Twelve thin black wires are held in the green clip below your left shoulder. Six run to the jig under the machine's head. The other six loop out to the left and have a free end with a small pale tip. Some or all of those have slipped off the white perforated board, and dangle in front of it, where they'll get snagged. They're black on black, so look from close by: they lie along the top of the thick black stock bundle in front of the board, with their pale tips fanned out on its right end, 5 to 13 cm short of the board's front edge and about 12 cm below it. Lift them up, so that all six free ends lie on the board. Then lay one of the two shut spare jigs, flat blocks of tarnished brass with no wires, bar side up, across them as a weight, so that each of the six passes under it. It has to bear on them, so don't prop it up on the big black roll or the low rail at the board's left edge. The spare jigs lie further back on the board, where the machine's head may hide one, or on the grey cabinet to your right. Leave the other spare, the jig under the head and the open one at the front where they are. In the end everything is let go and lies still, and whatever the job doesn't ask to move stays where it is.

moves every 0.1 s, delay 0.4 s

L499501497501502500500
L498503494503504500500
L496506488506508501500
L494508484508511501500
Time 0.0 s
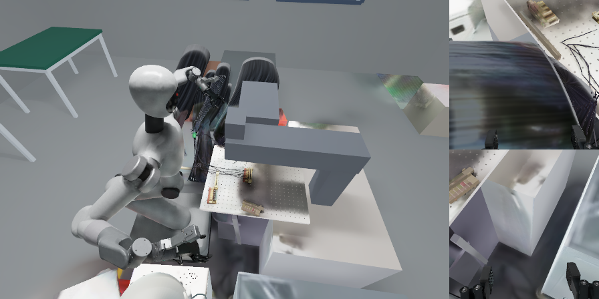C548 R485717315575559531539499408071e369707329 L489719549568559457446501416071e378685533

L493509478511515501500
L491511474513518501500
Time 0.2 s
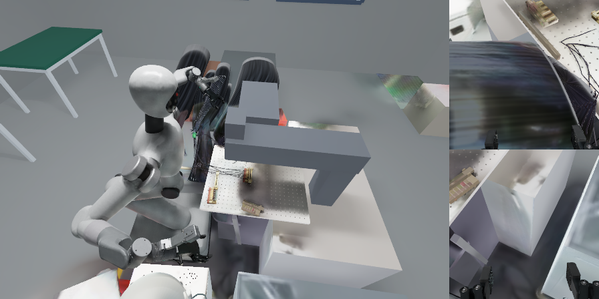C548 R485717315575559531539499408071e369707329 L488719548568559457445502416071e378685533

L490512472513519501500e501501501
L490512472513519501500e501501501
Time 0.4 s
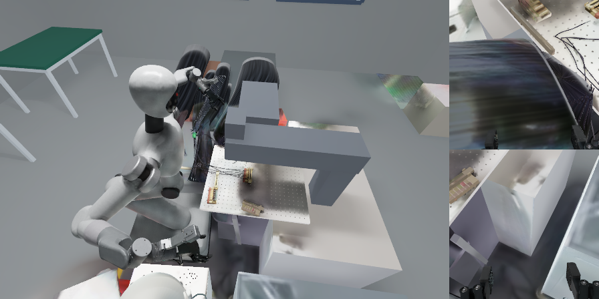C548 R485717315575559531539499408071e369707329 L487721546565562456440506420071e378685533

L491511471513519501500
L491512472513519501500
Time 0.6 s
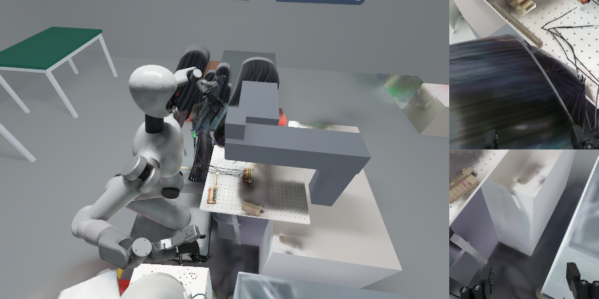C548 R485717315575559531539499408071e369707329 L486723541559566454431512428071e378684533

L492510477511516501500
L493508481509513501500
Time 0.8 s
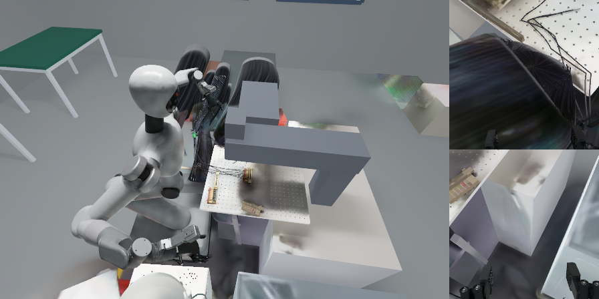C548 R485717315575559531539499408071e369707329 L484726536552572454422517439071e378684534

L495505486507509500500
L497503490504506500500
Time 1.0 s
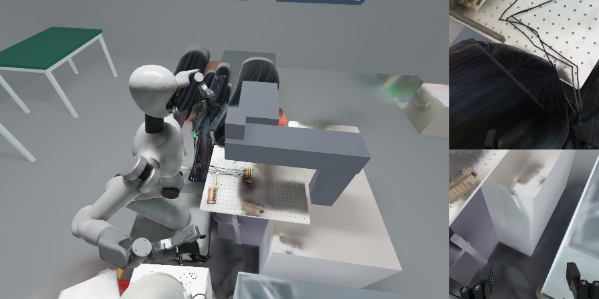C548 R485717315575559531539499408071e369707329 L482728530545577454415522452071e378683534

L499501496502503500500
hold
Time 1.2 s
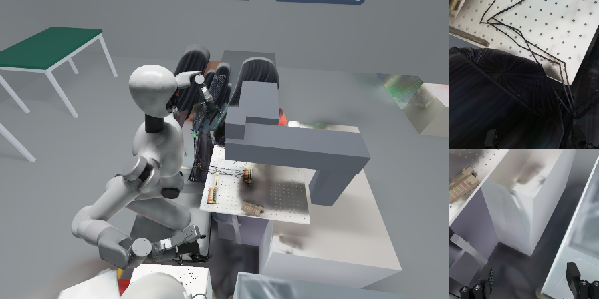C548 R485717315575559531539499408071e369707329 L480730526540580456410524463071e379682534

hold
hold
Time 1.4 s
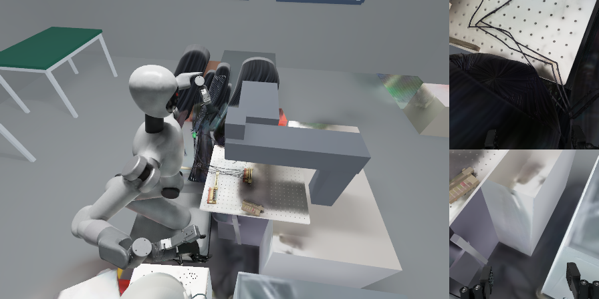C548 R485717315575559531539499408071e369707329 L480731523537582457408525469071e379682534

R506504503500502501500 L500503492501500502500
R513508506500504502500 L501505486501499505500
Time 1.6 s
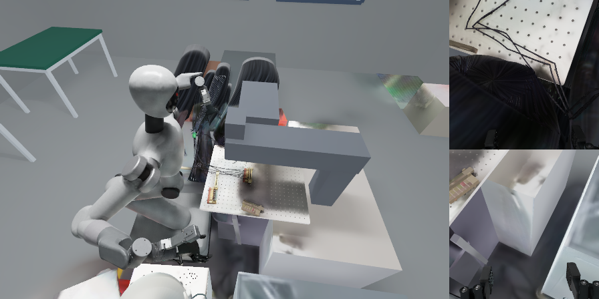C548 R485717315575559531539499408071e369707329 L479731523537583457408525471071e379682534

R526514514500507503500 L503509473502497509500
R536519518499510505500e520511486 L504513463503496512500
R546524526499511506500e536521481 L498525455505496516500e529499516
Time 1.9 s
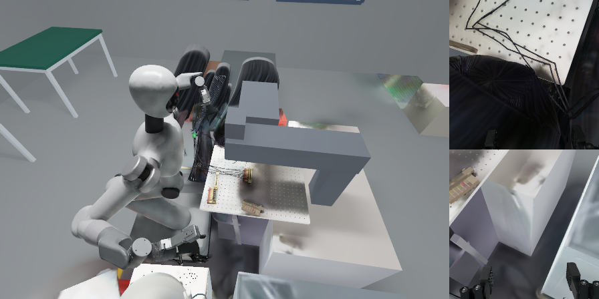C548 R486718315575559530538499407071e369707328 L479731522536583457408525471071e379682535

R551529530499513507500 L491536454506496519500e540500519
R554528537500513507500 L484544461506499520488
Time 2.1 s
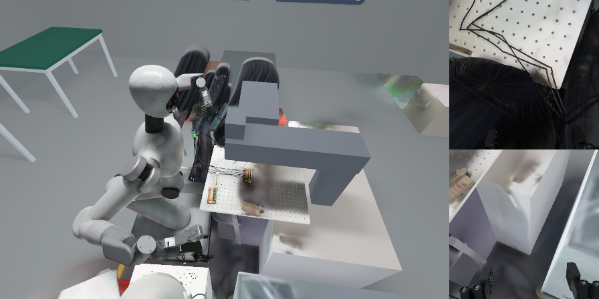C548 R489720316575561526533500406071e371709328 L480733519533585459407521469071e381681536

R555532539499515508500e568514470 L478551473507500522488
R552540546498519510500e580524482 L476549482507500520485
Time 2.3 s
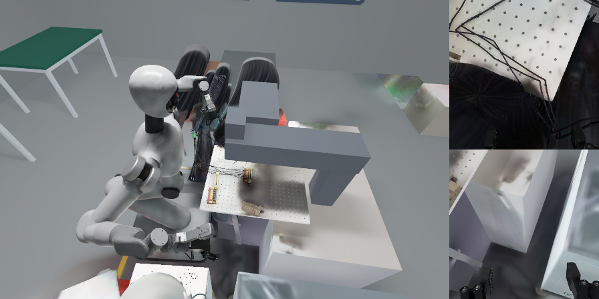C548 R497725319574565518524500403071e376712325 L481736511526589462407512466071e385679539

R553548557498522512500e595530492 L478542487506501517492
R548550570497523508500e589532502 L484529492504500511493e529501504
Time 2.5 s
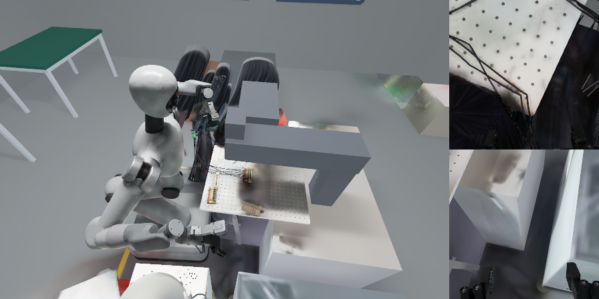C548 R506730324573567512515501401071e384716321 L479744503514593467407501463069e393679543

R541553580496523505500e583536517 L489520495502500507500e519503502
R528553590495521502500e570542537 L498509498501500503500
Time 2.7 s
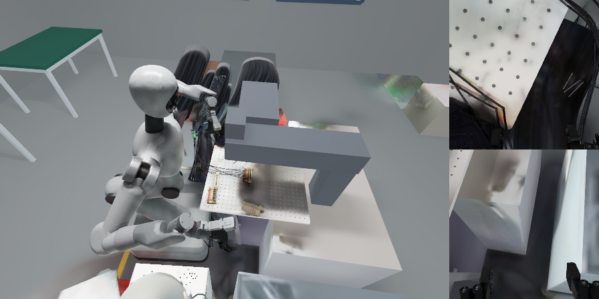C548 R513732329573568508509502400071e391718318 L475754498500596471408489462059e403677546

R517548597496518499500e554546556 L500503501
R509537598497514495500e536543568
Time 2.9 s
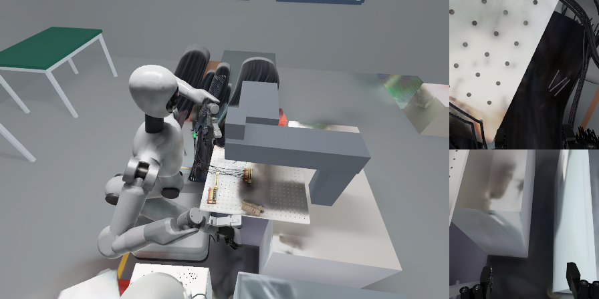C548 R520736333573568502500503400071e399722318 L471762495490596474410480462053e411676548

R505527589500509493500e518533570
R502521567501506494500
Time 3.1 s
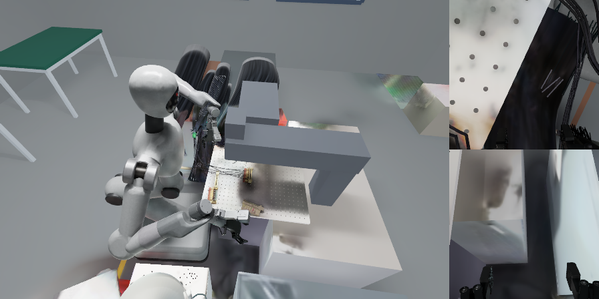C548 R527743341573568491487501401071e409727321 L469765494486596475410477462051e414676548

R501520553500507495500
R501514538499505497500e498509546
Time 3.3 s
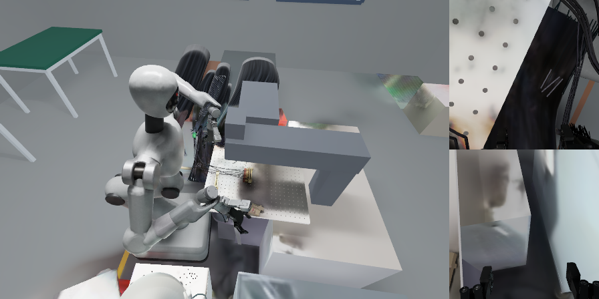C548 R529752357572565478473497404071e417735331 L469765494485596476410477462051e415676548

R501510527500503498500e491506542 Le497505500
R498508512 Le497505500
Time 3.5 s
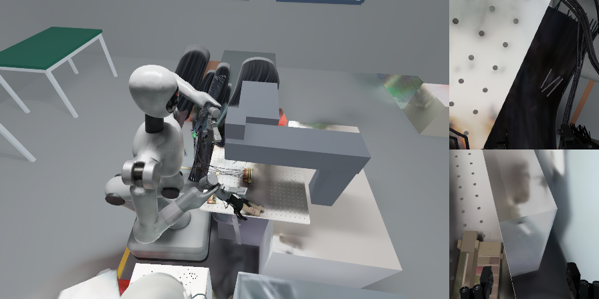C548 R530757373574561473467499406071e420741344 L469765494485596476410477462051e415676548

R499505504 L502499499
hold
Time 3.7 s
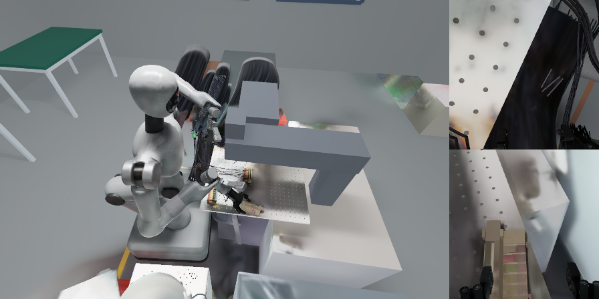C548 R530759382575558469462499408071e421743353 L469765494485596476410477462051e415676548

hold
hold
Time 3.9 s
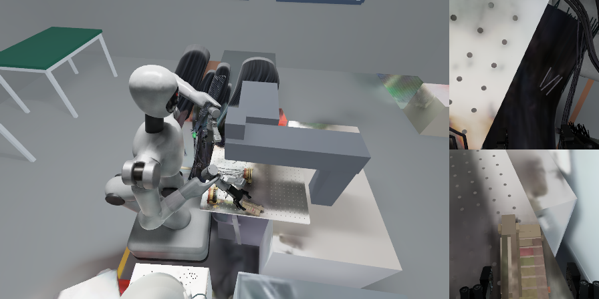C548 R530761386575557467460500408071e419744360 L469766494485596476411477462051e415677548

hold
hold
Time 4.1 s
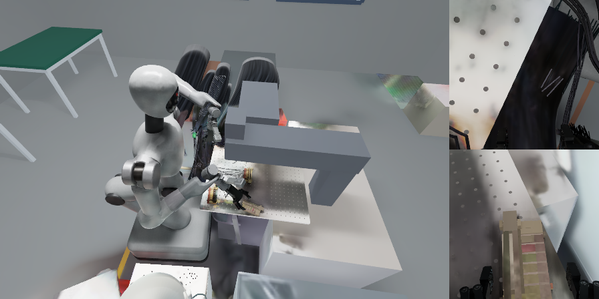C548 R530762386575557467460500408071e419744361 L469765494485596476411477462051e415677548

hold
hold
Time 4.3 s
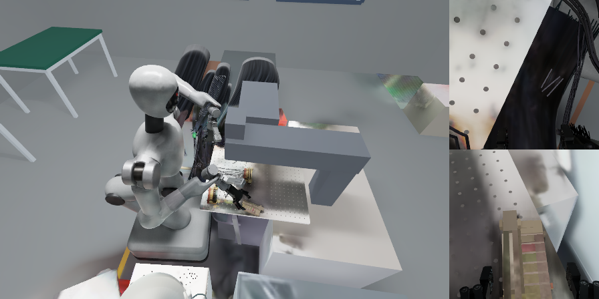C548 R530762386575557467460500408071e419744361 L469765494486596476411477462051e415677548

R505505499 L495504498500502503500
R510510497500499500500 L490509496499505505500
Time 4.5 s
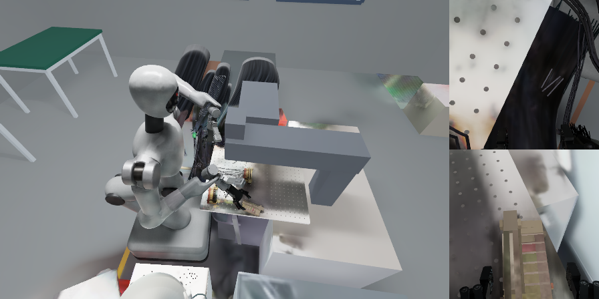C548 R530762387575557467460500408071e419744361 L469765494486596476411477462051e415677548

R513513495 L481517493499511510500
R513514493499499500500e499500507 L473524491499514514500
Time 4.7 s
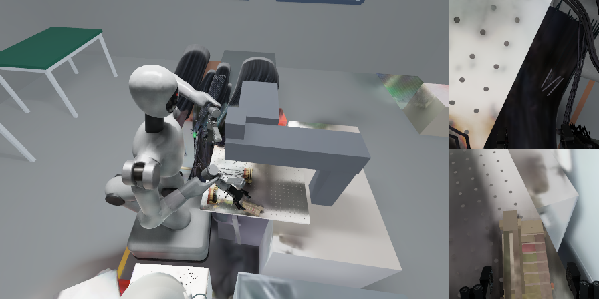C548 R530762387575557467460500408071e419744361 L469765494485596476410477462051e415677548

R511512494e497501509 L470527491500517516500
R506513496 L469528491500519518500
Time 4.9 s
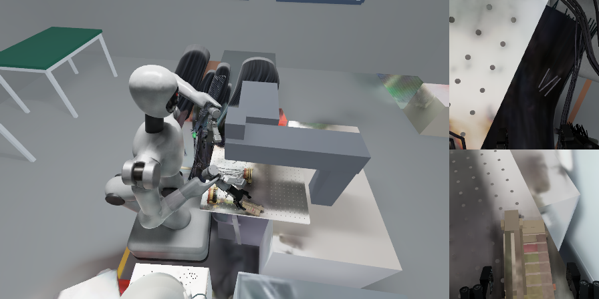C548 R531763387575557468460501408071e420744361 L468766494483595476410475464051e417676548

R506510496 L471530492500515515500e569493477
R506508496 L473533492500511510500e555501477
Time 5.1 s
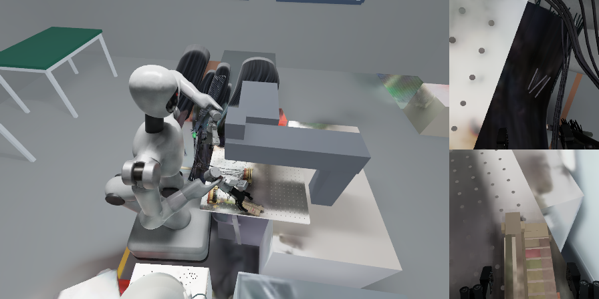C548 R534766386576557468461500408071e420744361 L464770492474593476410467471051e424674548

R504504497 L478530496501506506500
R501501498 L482527496500503504500
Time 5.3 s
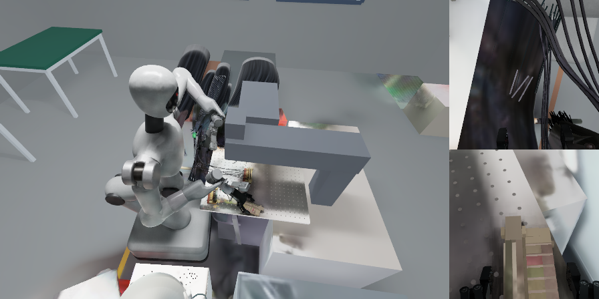C548 R536768385576557469462500408071e420745362 L458775490460589479412457482051e437671546

L487522495
L489518494
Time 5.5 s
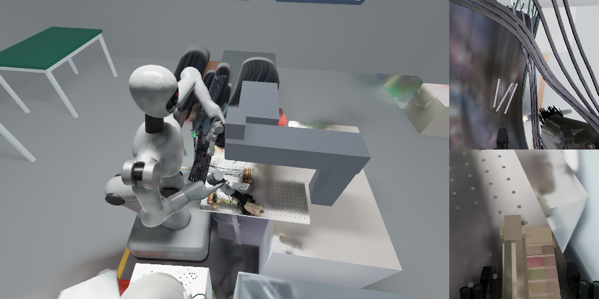C548 R537770385576557469462500408071e420745362 L453781487451585483415449491051e449671542

L491514495
L490512497
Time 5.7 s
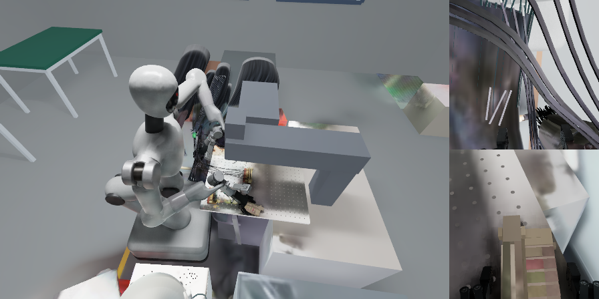C548 R538771384576557468462500408071e421745362 L449787487447583485416446494051e456672540

R500500499500500500460 L494507498500500500460
R500500500500500500460 L497503499501500501460
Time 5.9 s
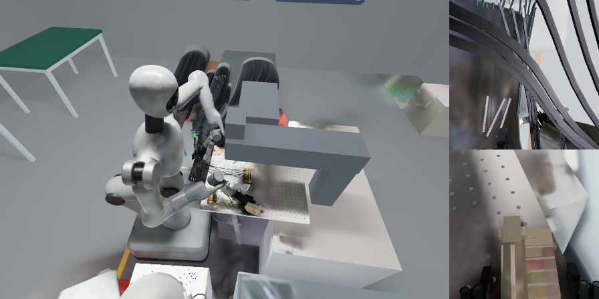C548 R538771384576557468462500408071e421745362 L447792485446583485417445494051e459674538

R500500500500500500460 L499501499500500501461
R500500500500500500460 L499501499500501501480
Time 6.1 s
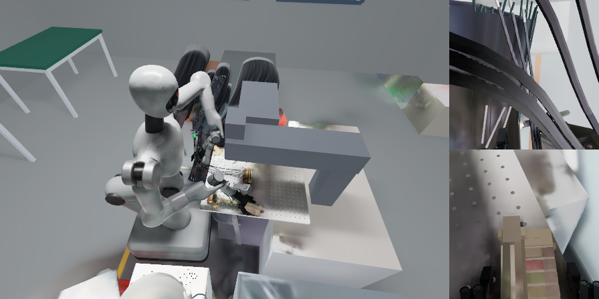C548 R538771384576557468462500408071e421745362 L446794485446583485417445494051e461675536

R500500500500500500460 L499500499500501501494
R500500500500500500460
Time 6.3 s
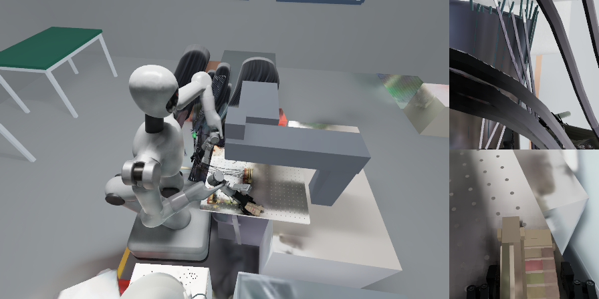C548 R538771384576557468461500408057e421745362 L444795484447583485416445494030e463675535

hold
hold
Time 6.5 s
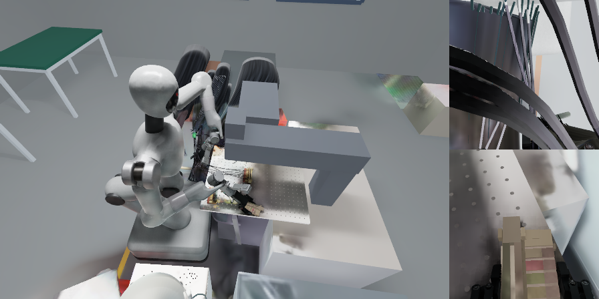C548 R538771384576557468461500408053e421745362 L444795484447583484417445493005e463675535

hold
hold
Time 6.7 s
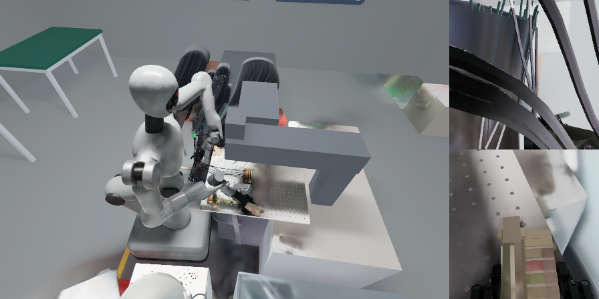C548 R538771384576557468461500408053e421745362 L444795484447583484417445494003e463675535

hold
hold
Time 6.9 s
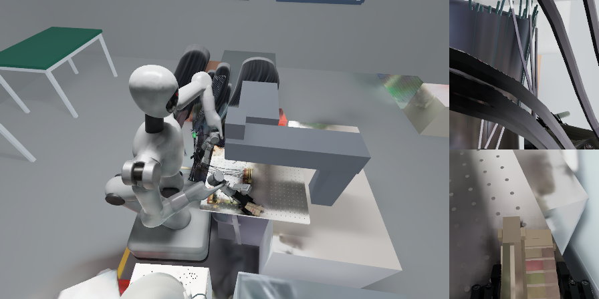C548 R538771384576557468461500408053e421745362 L444795484446583485417445494003e463675535

R500492500 L503494504501502499498
R500484500 L507488507502504498498
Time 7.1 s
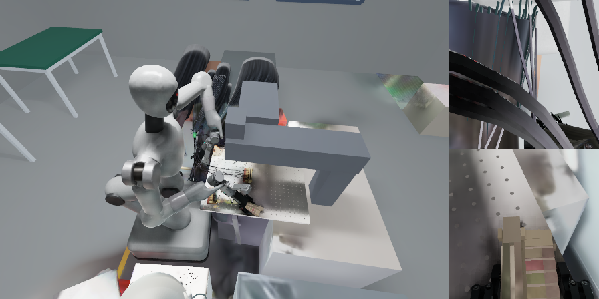C548 R538771384576557468461500408053e421745362 L444795484446583485417445494003e463675535

R496475503500498500490 L514477515503508497498
R492471505500497500490 L519468520504511496498
R484480509501488499490e479499488 L526463522505507494498e477477513
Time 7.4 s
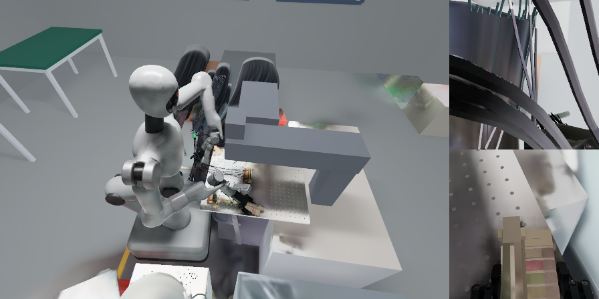C548 R538771384576557468462500408053e421745362 L444795484446583485417445495003e463674535

R478490514501478499490e470495468 L529461523505502494498e468482518
R469498512499475501490 L532460517503498494498
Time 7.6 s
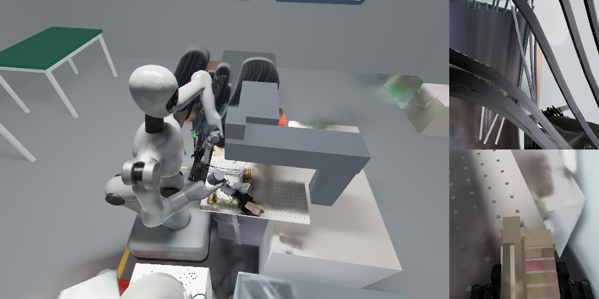C548 R537767384576558469462499407053e421745362 L446792486447584489416446498003e462672535

R467498513499474500490 L533460516503497494498
R466498516499474500490 L530457509501497496498
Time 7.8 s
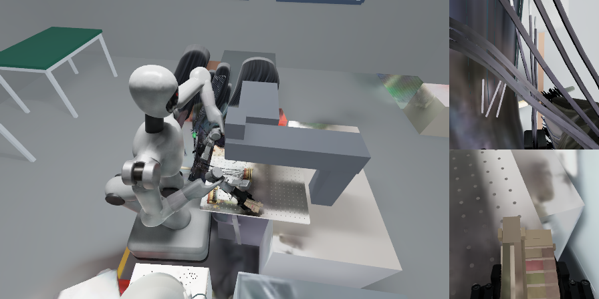C548 R536762386577557473467500406053e419744361 L449785491448585496414448503003e460667537

R466499516499474500490 L528455501497497497498
R465499519499474500490 L531458491495497496498e488488502
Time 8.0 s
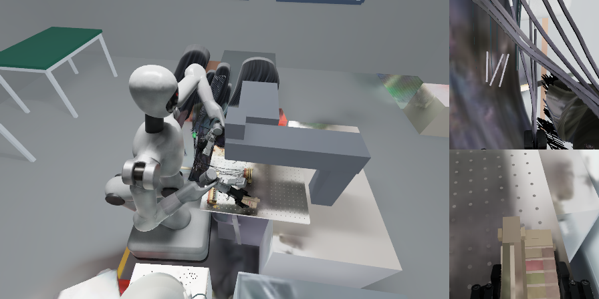C548 R531760389581557487483501401053e413743354 L454777496451587500413451502003e454663540

R465500519499475500490e491466453 L534462485494496496498
R463500524499475500490e495467461 L528477486495486495498
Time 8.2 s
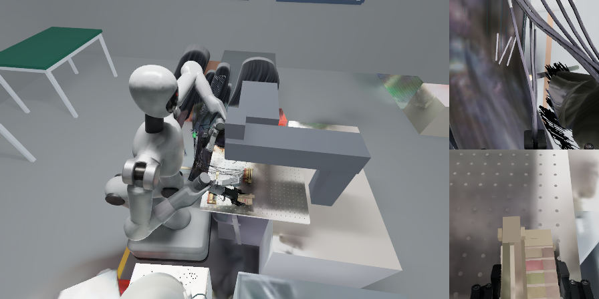C548 R524760392582557502502501400053e409739342 L460768499453588501412453499003e450659541

R461500526499475500490 L521491491497476494498
R461501531499474500490 L516499493497472494498
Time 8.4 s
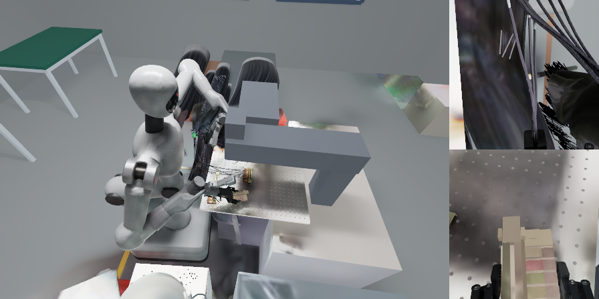C548 R517759396580557518522501402053e406733330 L465759498454589497411454499003e447656541

R463502532499474500490 L517500492496472494498e475514510
R471500535499477500490 L517501490496472495498e477516509
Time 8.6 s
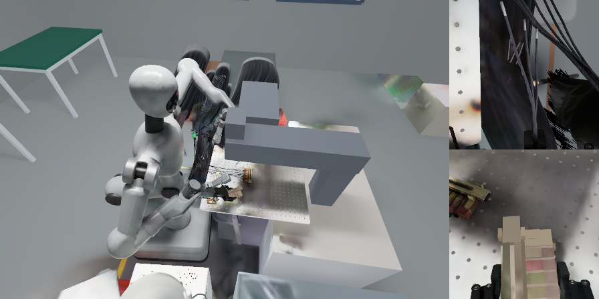C548 R510759401575557532539500408053e405726321 L471753495457590492410456496003e445655542

R476500538499479500490 L517503492497473496498
R485499544500485499490 L518504491496473495498
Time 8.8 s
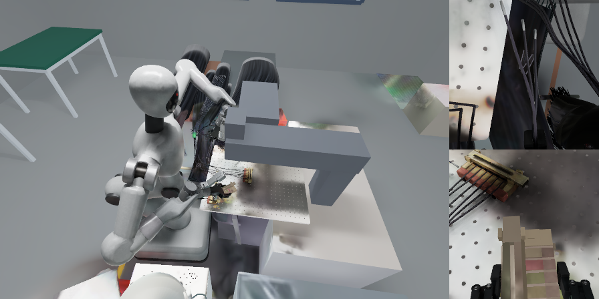C548 R502760407568557546555501417053e407719313 L475752493462591483411459480003e441657544

R491501546500490499490 L517506491496473495498
R495500549501492500490 L516506491496472495498
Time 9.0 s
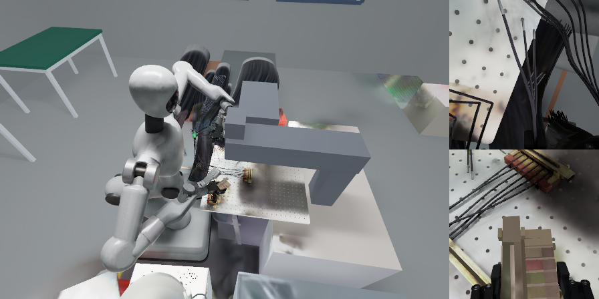C548 R494760413559557557570501428053e412714308 L478752491471592473415462463003e436660546

R499501547501492500490e517534536 L515507491497473496498
R501500536501494500490e513524529 L513508492497474496498
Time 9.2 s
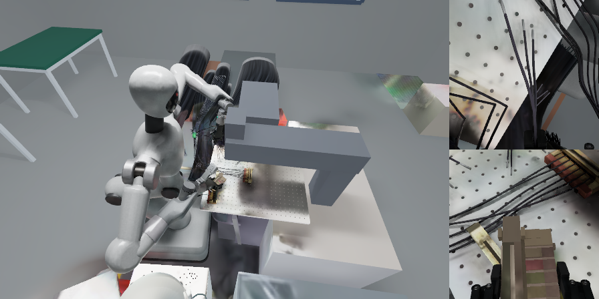C548 R490761421550558564579500438053e416716309 L482752490480592467423464448003e431665547

R500500525501497500490 L511509494497474496498
R500500512 L508512494497482497498
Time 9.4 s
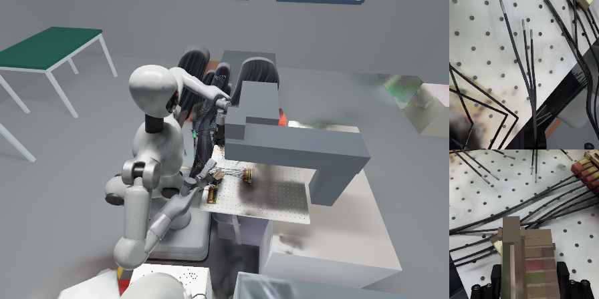C548 R488761430546558567583500444053e419723315 L486753488491592461433465434003e426670548

R500500505 L505516495498490499498
L501521497499496500498
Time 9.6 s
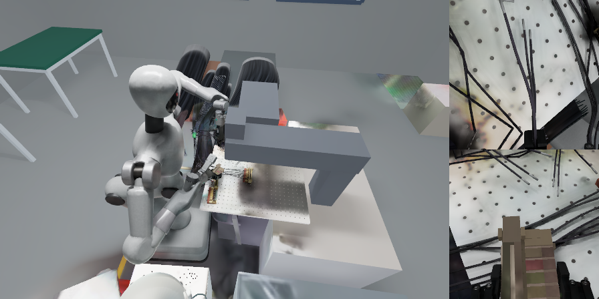C548 R487762439542558570585500448053e422728321 L489755486502591459447466423003e421674548

L497526499
L495525500
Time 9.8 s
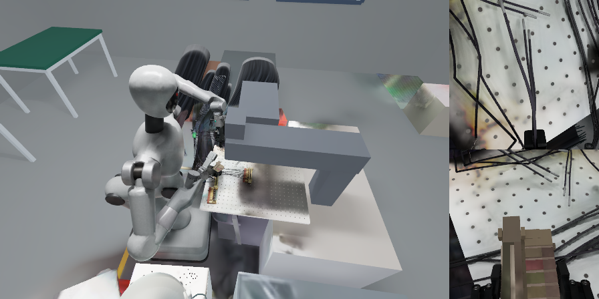C548 R487762443541557571586500449053e423731324 L492757485512590458459466415003e418678548

L495521501
L496512501
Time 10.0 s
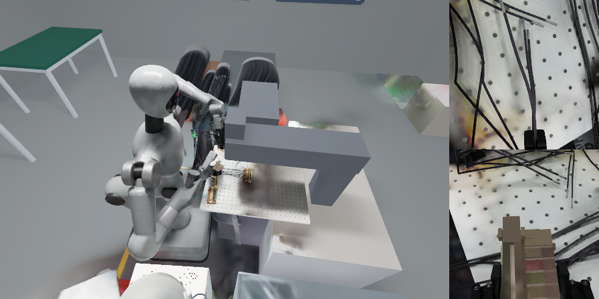C548 R487762443541557571586500450053e424731325 L493760484515589457463465414003e418678548

L497506502
L500502502
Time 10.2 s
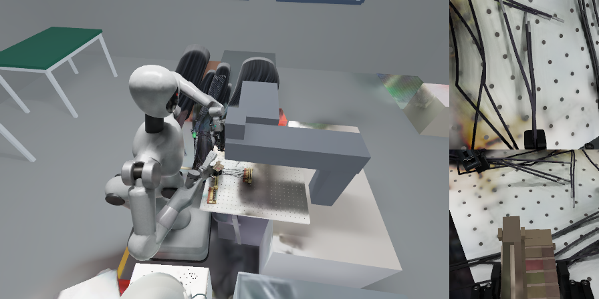C548 R487762443541557571586500450053e424731325 L493765483516589457464465414003e420676548

hold
hold
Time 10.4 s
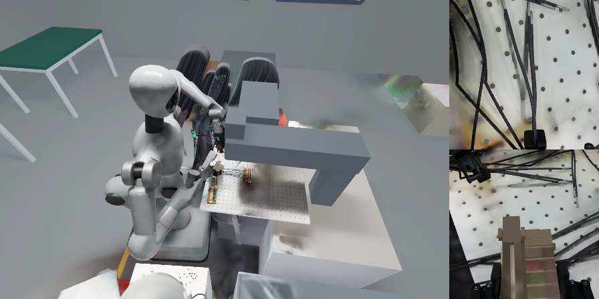C548 R487762444541557571586500450053e424731325 L492768483515589457464465414003e422674548

hold
L500501500500499500514
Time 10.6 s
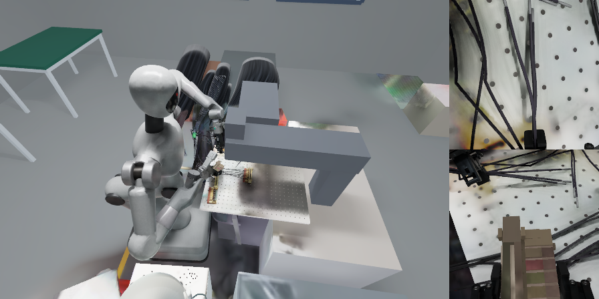C548 R487762444541557571586500450053e424731325 L492768483515589457464465414003e422674548

L500500500500499500513
L499499500501500500524
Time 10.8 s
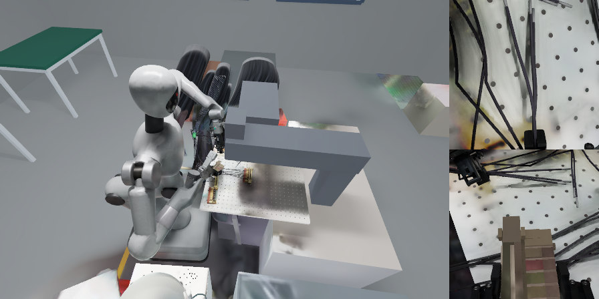C548 R487762444541557571586500450053e424731325 L492768483515589457464465414003e423674548

L499499500500500500517
L500492501500500500522
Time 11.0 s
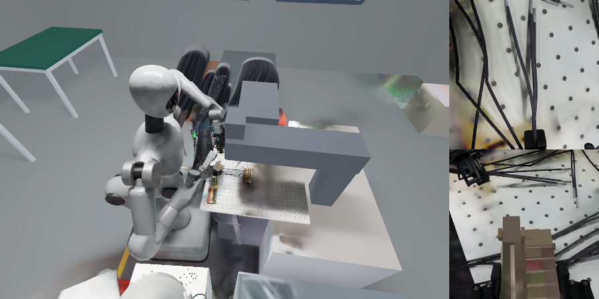C548 R487762444541557571586500450053e424731325 L492769483515589457464465414004e423674548

L500487504500500500514
L501478506500500498521
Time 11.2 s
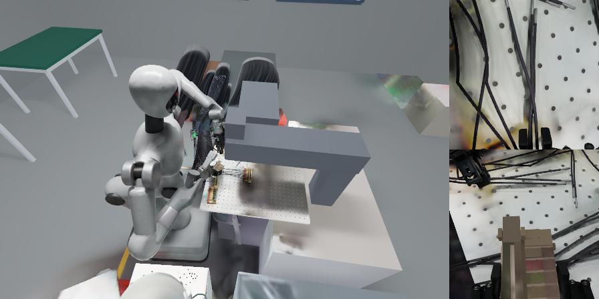C548 R487762444541557571586500450053e424731325 L492769484515589458464465413016e422674548

L500472508499499498515
L498471510498501495516
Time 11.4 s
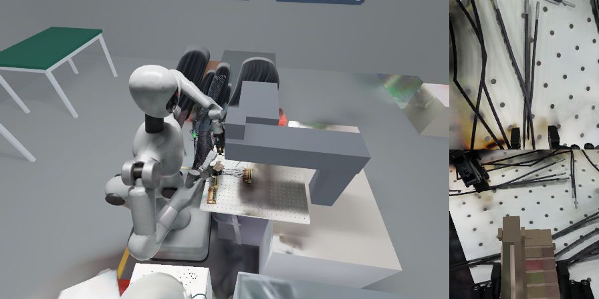C548 R487762444541557571586500450053e424731325 L491769484514590458464465413029e421675548

L495474514498504492509e463518492
L486473520497508487510e448507487
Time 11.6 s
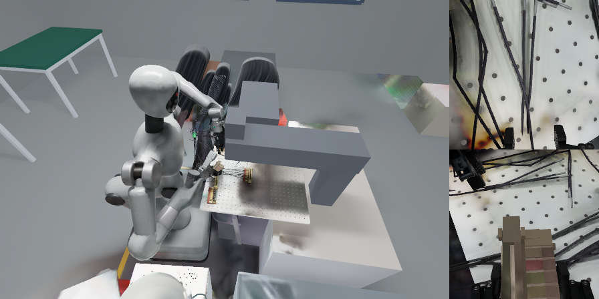C548 R487762444541557571586500450053e424731325 L490766485513590459464465413041e418678548

L478473528498511484507
L474474530497511484508e436494476
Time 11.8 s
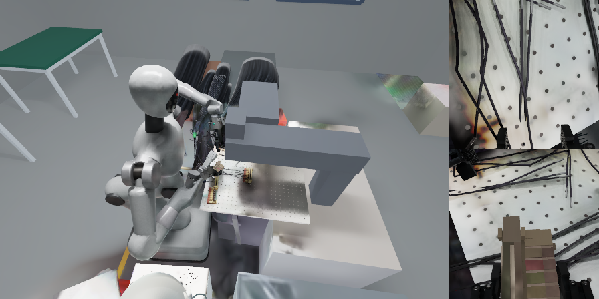C548 R487762444541557571586500450053e424731325 L490761487514590458463466414053e411683547

L474477530498511485505e444495473
L482485522499507489505
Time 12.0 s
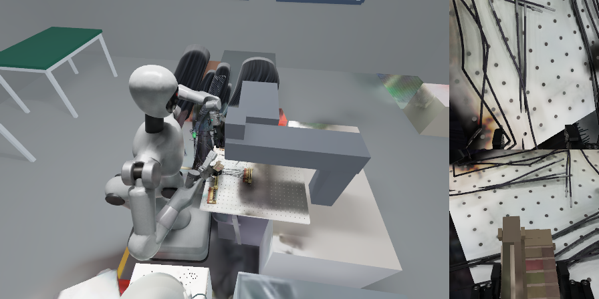C548 R487762444541557571586500450053e424731325 L488755490519588456457467416060e403686545

L490490515499503493500
L496495508500501497500
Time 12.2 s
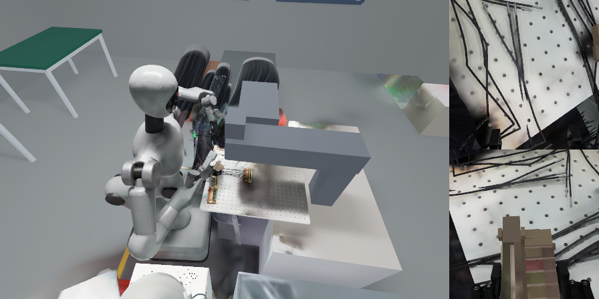C548 R487762444541557571586500450053e424731325 L484750495525584452446471421065e392686541

L500498504e496505496
Le499506498
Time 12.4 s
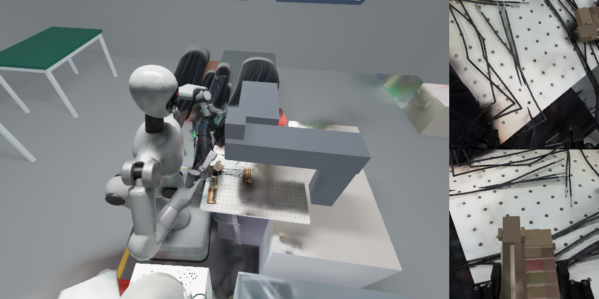C548 R487762444541557571586500450053e424731325 L479746500529581449437476426068e382685536

hold
hold
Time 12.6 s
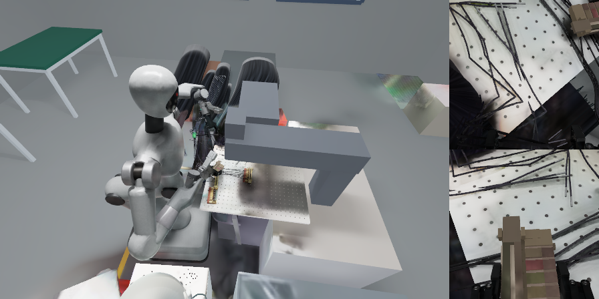C548 R487762444541557571586500450053e424731325 L477744502531579448435478428070e379685534

hold
R503500507
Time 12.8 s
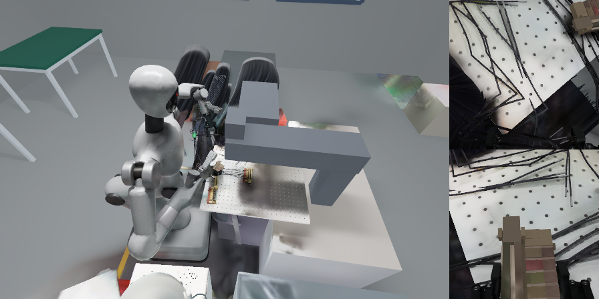C548 R487762444541557571586500450053e424731325 L477744502531580448435479427070e378686533

R506500515
R512500530500502500490
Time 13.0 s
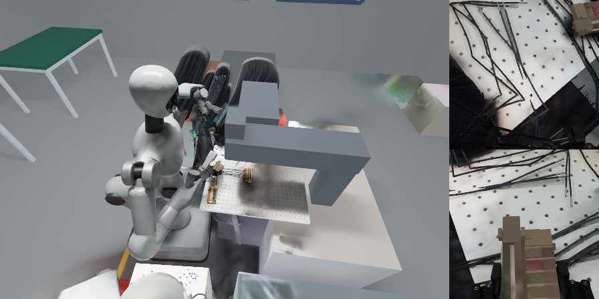C548 R487762444541557571586500450053e424732325 L477744502532579448435479427070e378686533

R516500541500503500490
R519499548501502500490
R522501547501502500490
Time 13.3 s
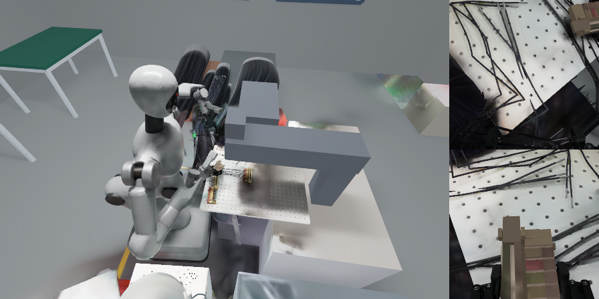C548 R488762445541558571586500450053e425733327 L477744502532579448435479427070e378686533

R525502541501501499490
R525503536502499499490
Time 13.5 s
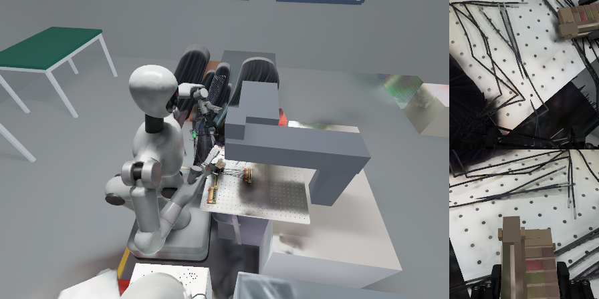C548 R490763452543558569585500448053e427736334 L478744502532579448435479427070e378686533

R528503531502498499490
R530504529502498499490
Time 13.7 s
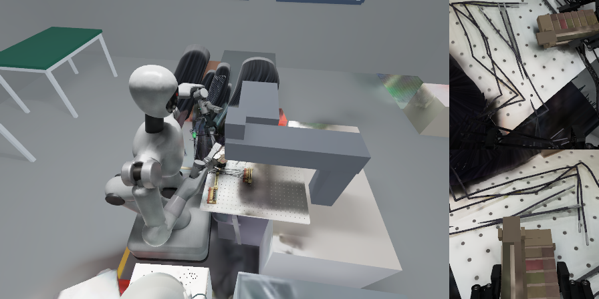C548 R494763461544558569584500446053e431740344 L478744502532579448435479427070e378686533

R524503523
R517502516501499499490
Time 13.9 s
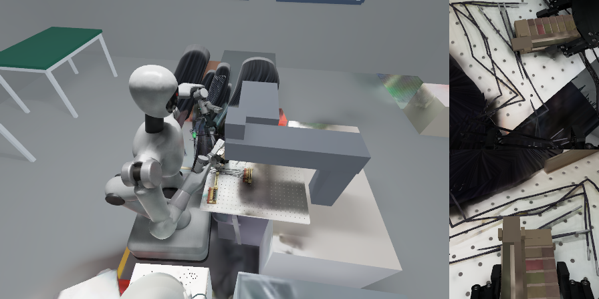C548 R499764469544557569584500446053e435742353 L478744502532579448435479427070e378686533

R507500509
R503500503
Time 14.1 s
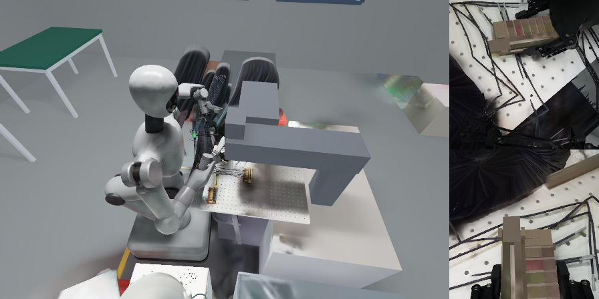C548 R504765476544556571585500447053e440741358 L478744502532579448435479427070e378686533

hold
hold
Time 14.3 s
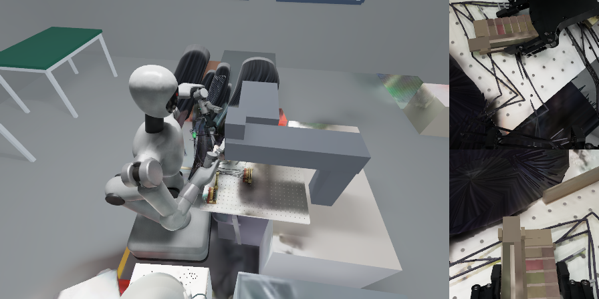C548 R508765479544555571585500448053e443741361 L478744502532579448435479427070e378686533

hold
hold
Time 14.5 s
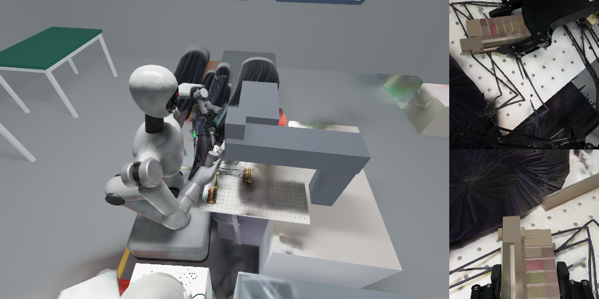C548 R510765481543555572586500448053e445740363 L478744502532579448435479427070e378686533

R502502503499498500490
R505505505498496501490
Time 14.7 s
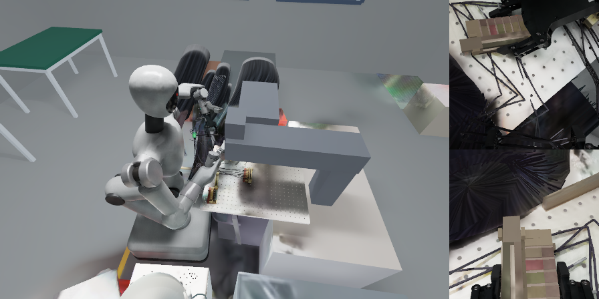C548 R510766481543555572586500448053e445740363 L478744502532579448435479427070e378686533

R506506504498496501490
R505507503498497501490
R503508502499497501490
R502507501e510495497
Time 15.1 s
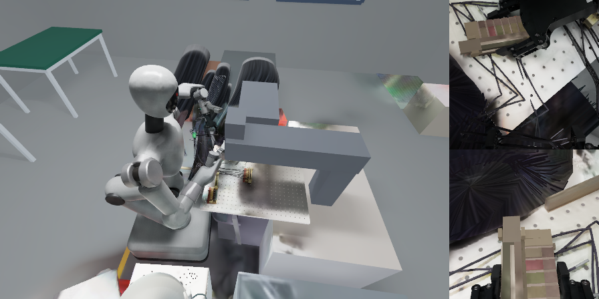C548 R510766482542555572587500450053e446740363 L478744502532579448435479427070e378686533

R502505499
R502503498
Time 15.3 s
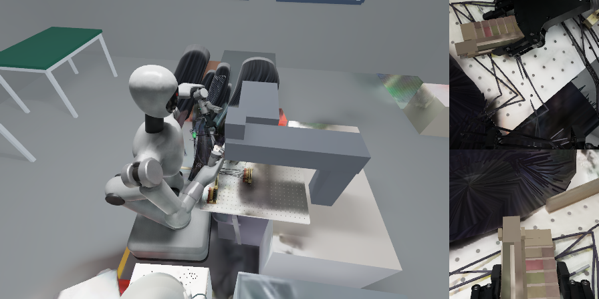C548 R511767483540556572588500452053e448739364 L478744502532579448435479427070e378686533

R501502498
R501502498
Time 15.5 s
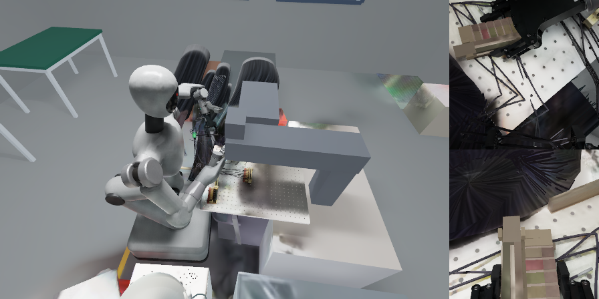C548 R512769484538557573589500454053e450738364 L478744502532579448435479427070e378686533

R500502498
R500502499
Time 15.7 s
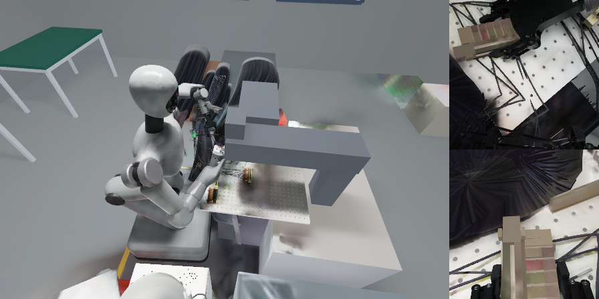C548 R512769484537557573589500455053e452737363 L478744502532579448435479427070e378686533

hold
hold
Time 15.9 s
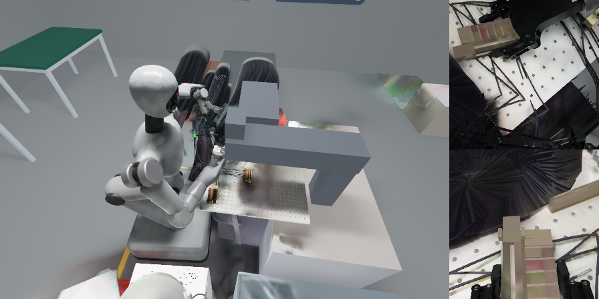C548 R512769484537557573589500455053e452737363 L478744502532579448435479427070e378686533

R500501500499500500514
R500501500499500500512
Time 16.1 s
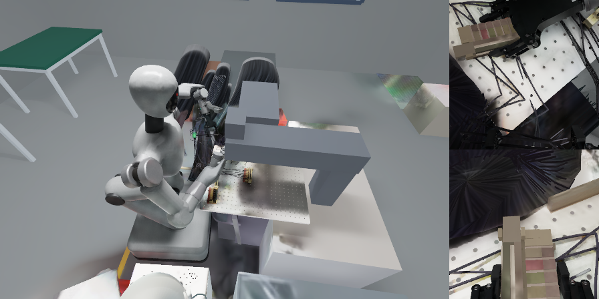C548 R512769484537557573589500454053e452737363 L478744502532579448435479427070e378686533

R500500500500500500510
hold
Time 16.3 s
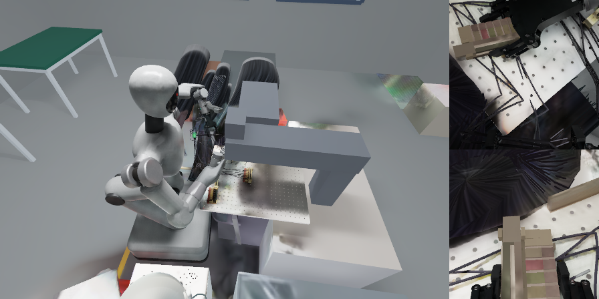C548 R512769484538557573589500454053e452737363 L478744502532579448435479427070e378686533

hold
hold
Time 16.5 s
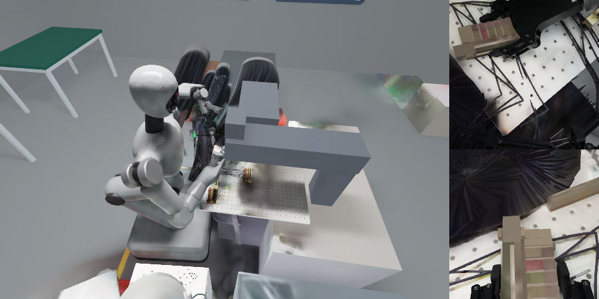C548 R512770483538557573589500454058e452737363 L478744502532579448435479427070e378686533

hold
R497497494500500500506
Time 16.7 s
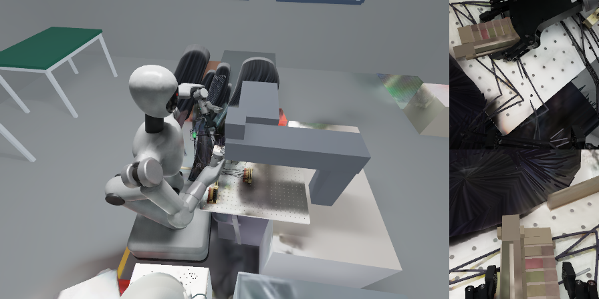C548 R512770483538558573589500454063e452737363 L478744502532579448435479427070e378686533

R494494489500500500506
R490493480500500500506
R487491475501501500500
R479490472
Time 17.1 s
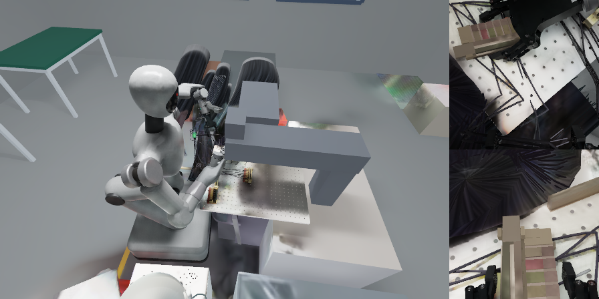C548 R512769483538557573589500454064e452737363 L478744502532579448435479427070e378686533

R472489474501502500500
R465490482500502500500
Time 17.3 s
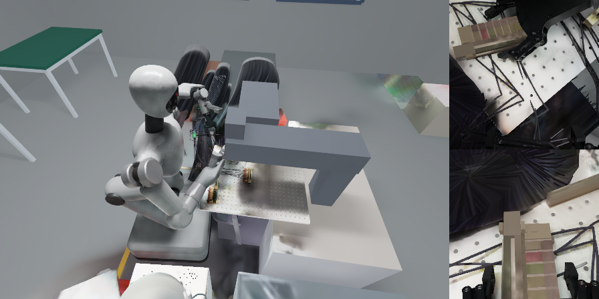C548 R511768480537557573589500455068e450738360 L478744502532579448435479427070e378686533

R461491489
R468493495499500501500
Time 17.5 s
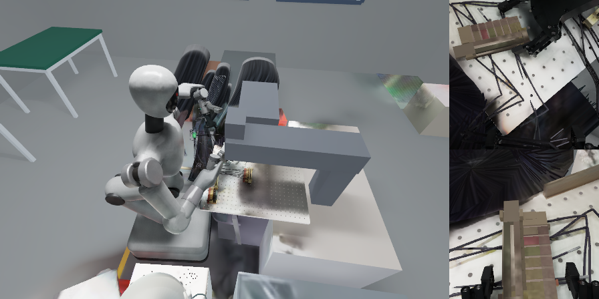C548 R508766475538557573589500454069e448738355 L478744502532579448435479427070e378686533

R478496496
R490498498
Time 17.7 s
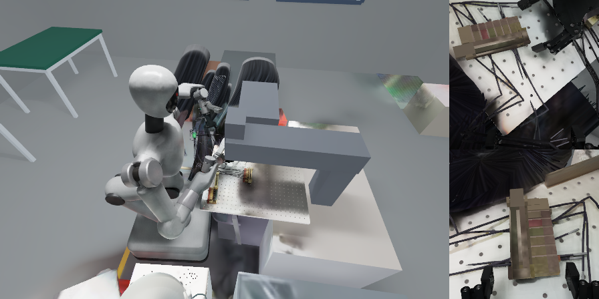C548 R502763470540556573588499452070e443739350 L478744502532579448435479427070e378686533

R496500499
hold
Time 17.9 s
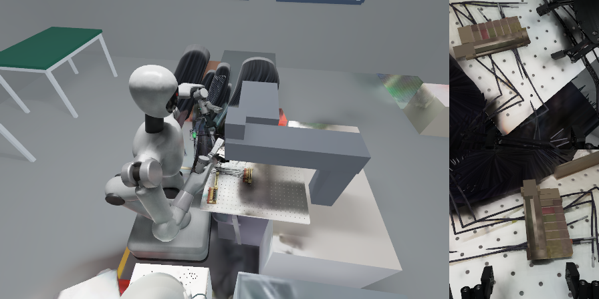C548 R495761468540557572588499452070e438740348 L478744502532579448435479427070e378686533

hold
hold
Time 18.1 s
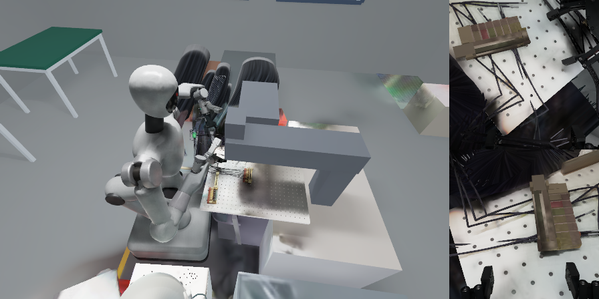C548 R492760467540557572588499452070e436740347 L478744502532579448435479427070e378686533

hold
hold
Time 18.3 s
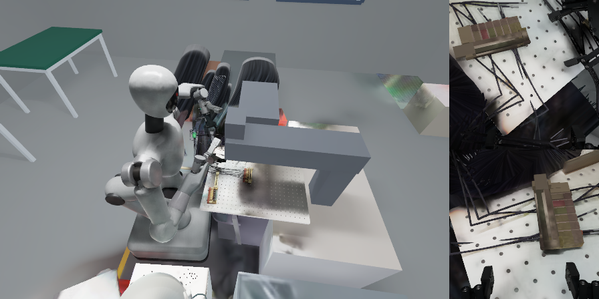C548 R491760467540557572588500452070e436740347 L478744502532579448435479427070e378686533

hold
L501494501
L502487503
L505477505
L507470506
L507475506
L506481505
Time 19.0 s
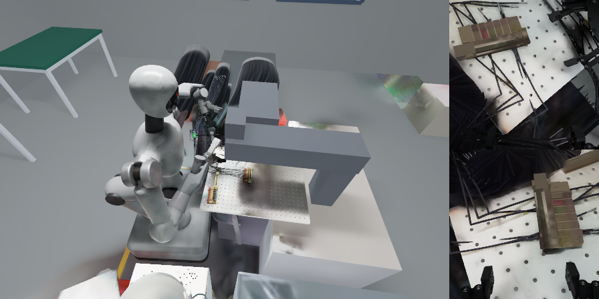C548 R491760467540557572588500452070e436740347 L478742503532579448435478427070e378686533

L503490503
L502496501
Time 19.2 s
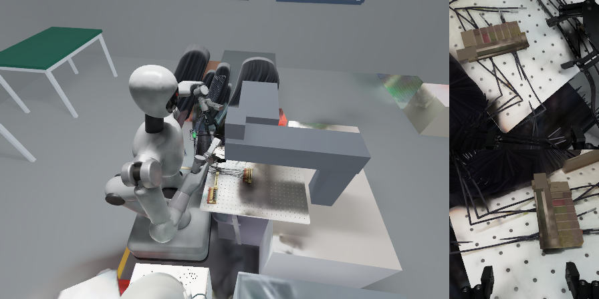C548 R491760467540557572588500452070e436740347 L478737503531579448435478427070e379686534

hold
hold
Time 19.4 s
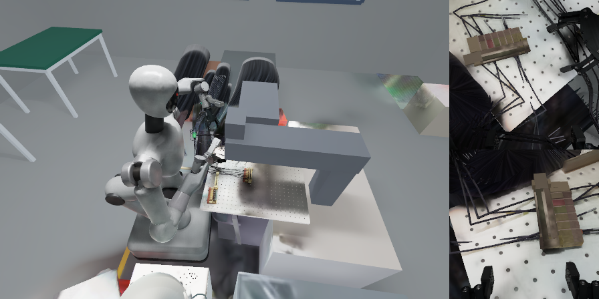C548 R491760467540557572588499452070e436740347 L479733504532579448435478427070e380686535

hold
hold
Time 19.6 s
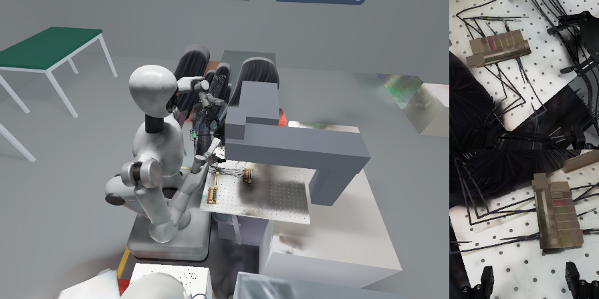C548 R491760467540557572588499452070e436740347 L480731505532579448435479427070e381685535

hold
hold
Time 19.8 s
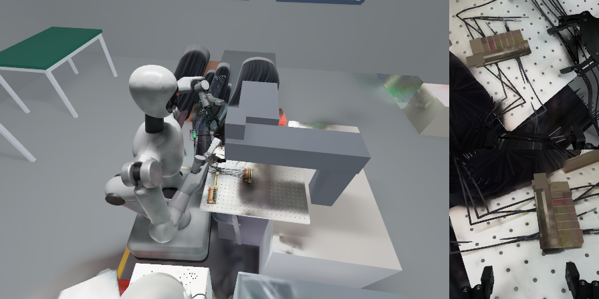C548 R491760467540557572588499452070e436740347 L480731505532579448435479427070e381685535

hold
hold
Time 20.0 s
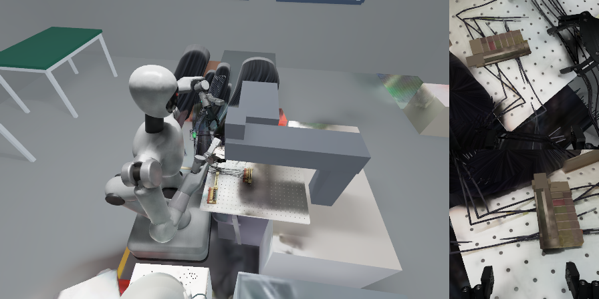C548 R491760467540557572588499452070e436740347 L480731505532579448435479427070e381685535

hold
hold
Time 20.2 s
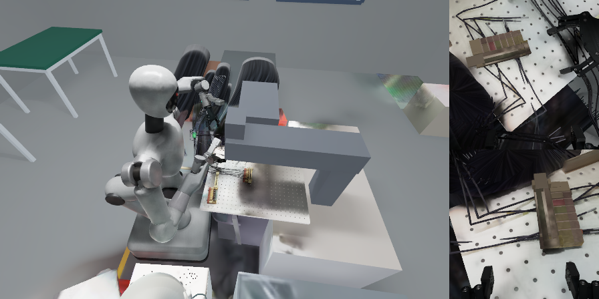C548 R491760467540557572588499452070e436740347 L480731505532579448435479427070e381685535

hold
hold
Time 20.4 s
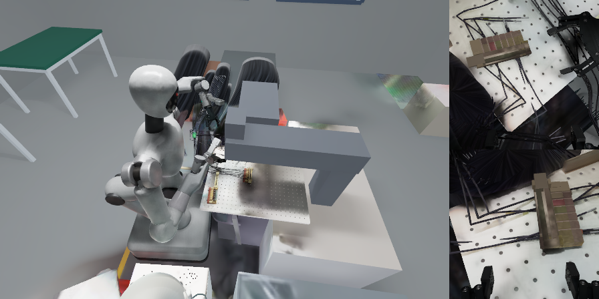C548 R491760467540557572588499452070e436740347 L480731505532579448435479427070e381685535

done
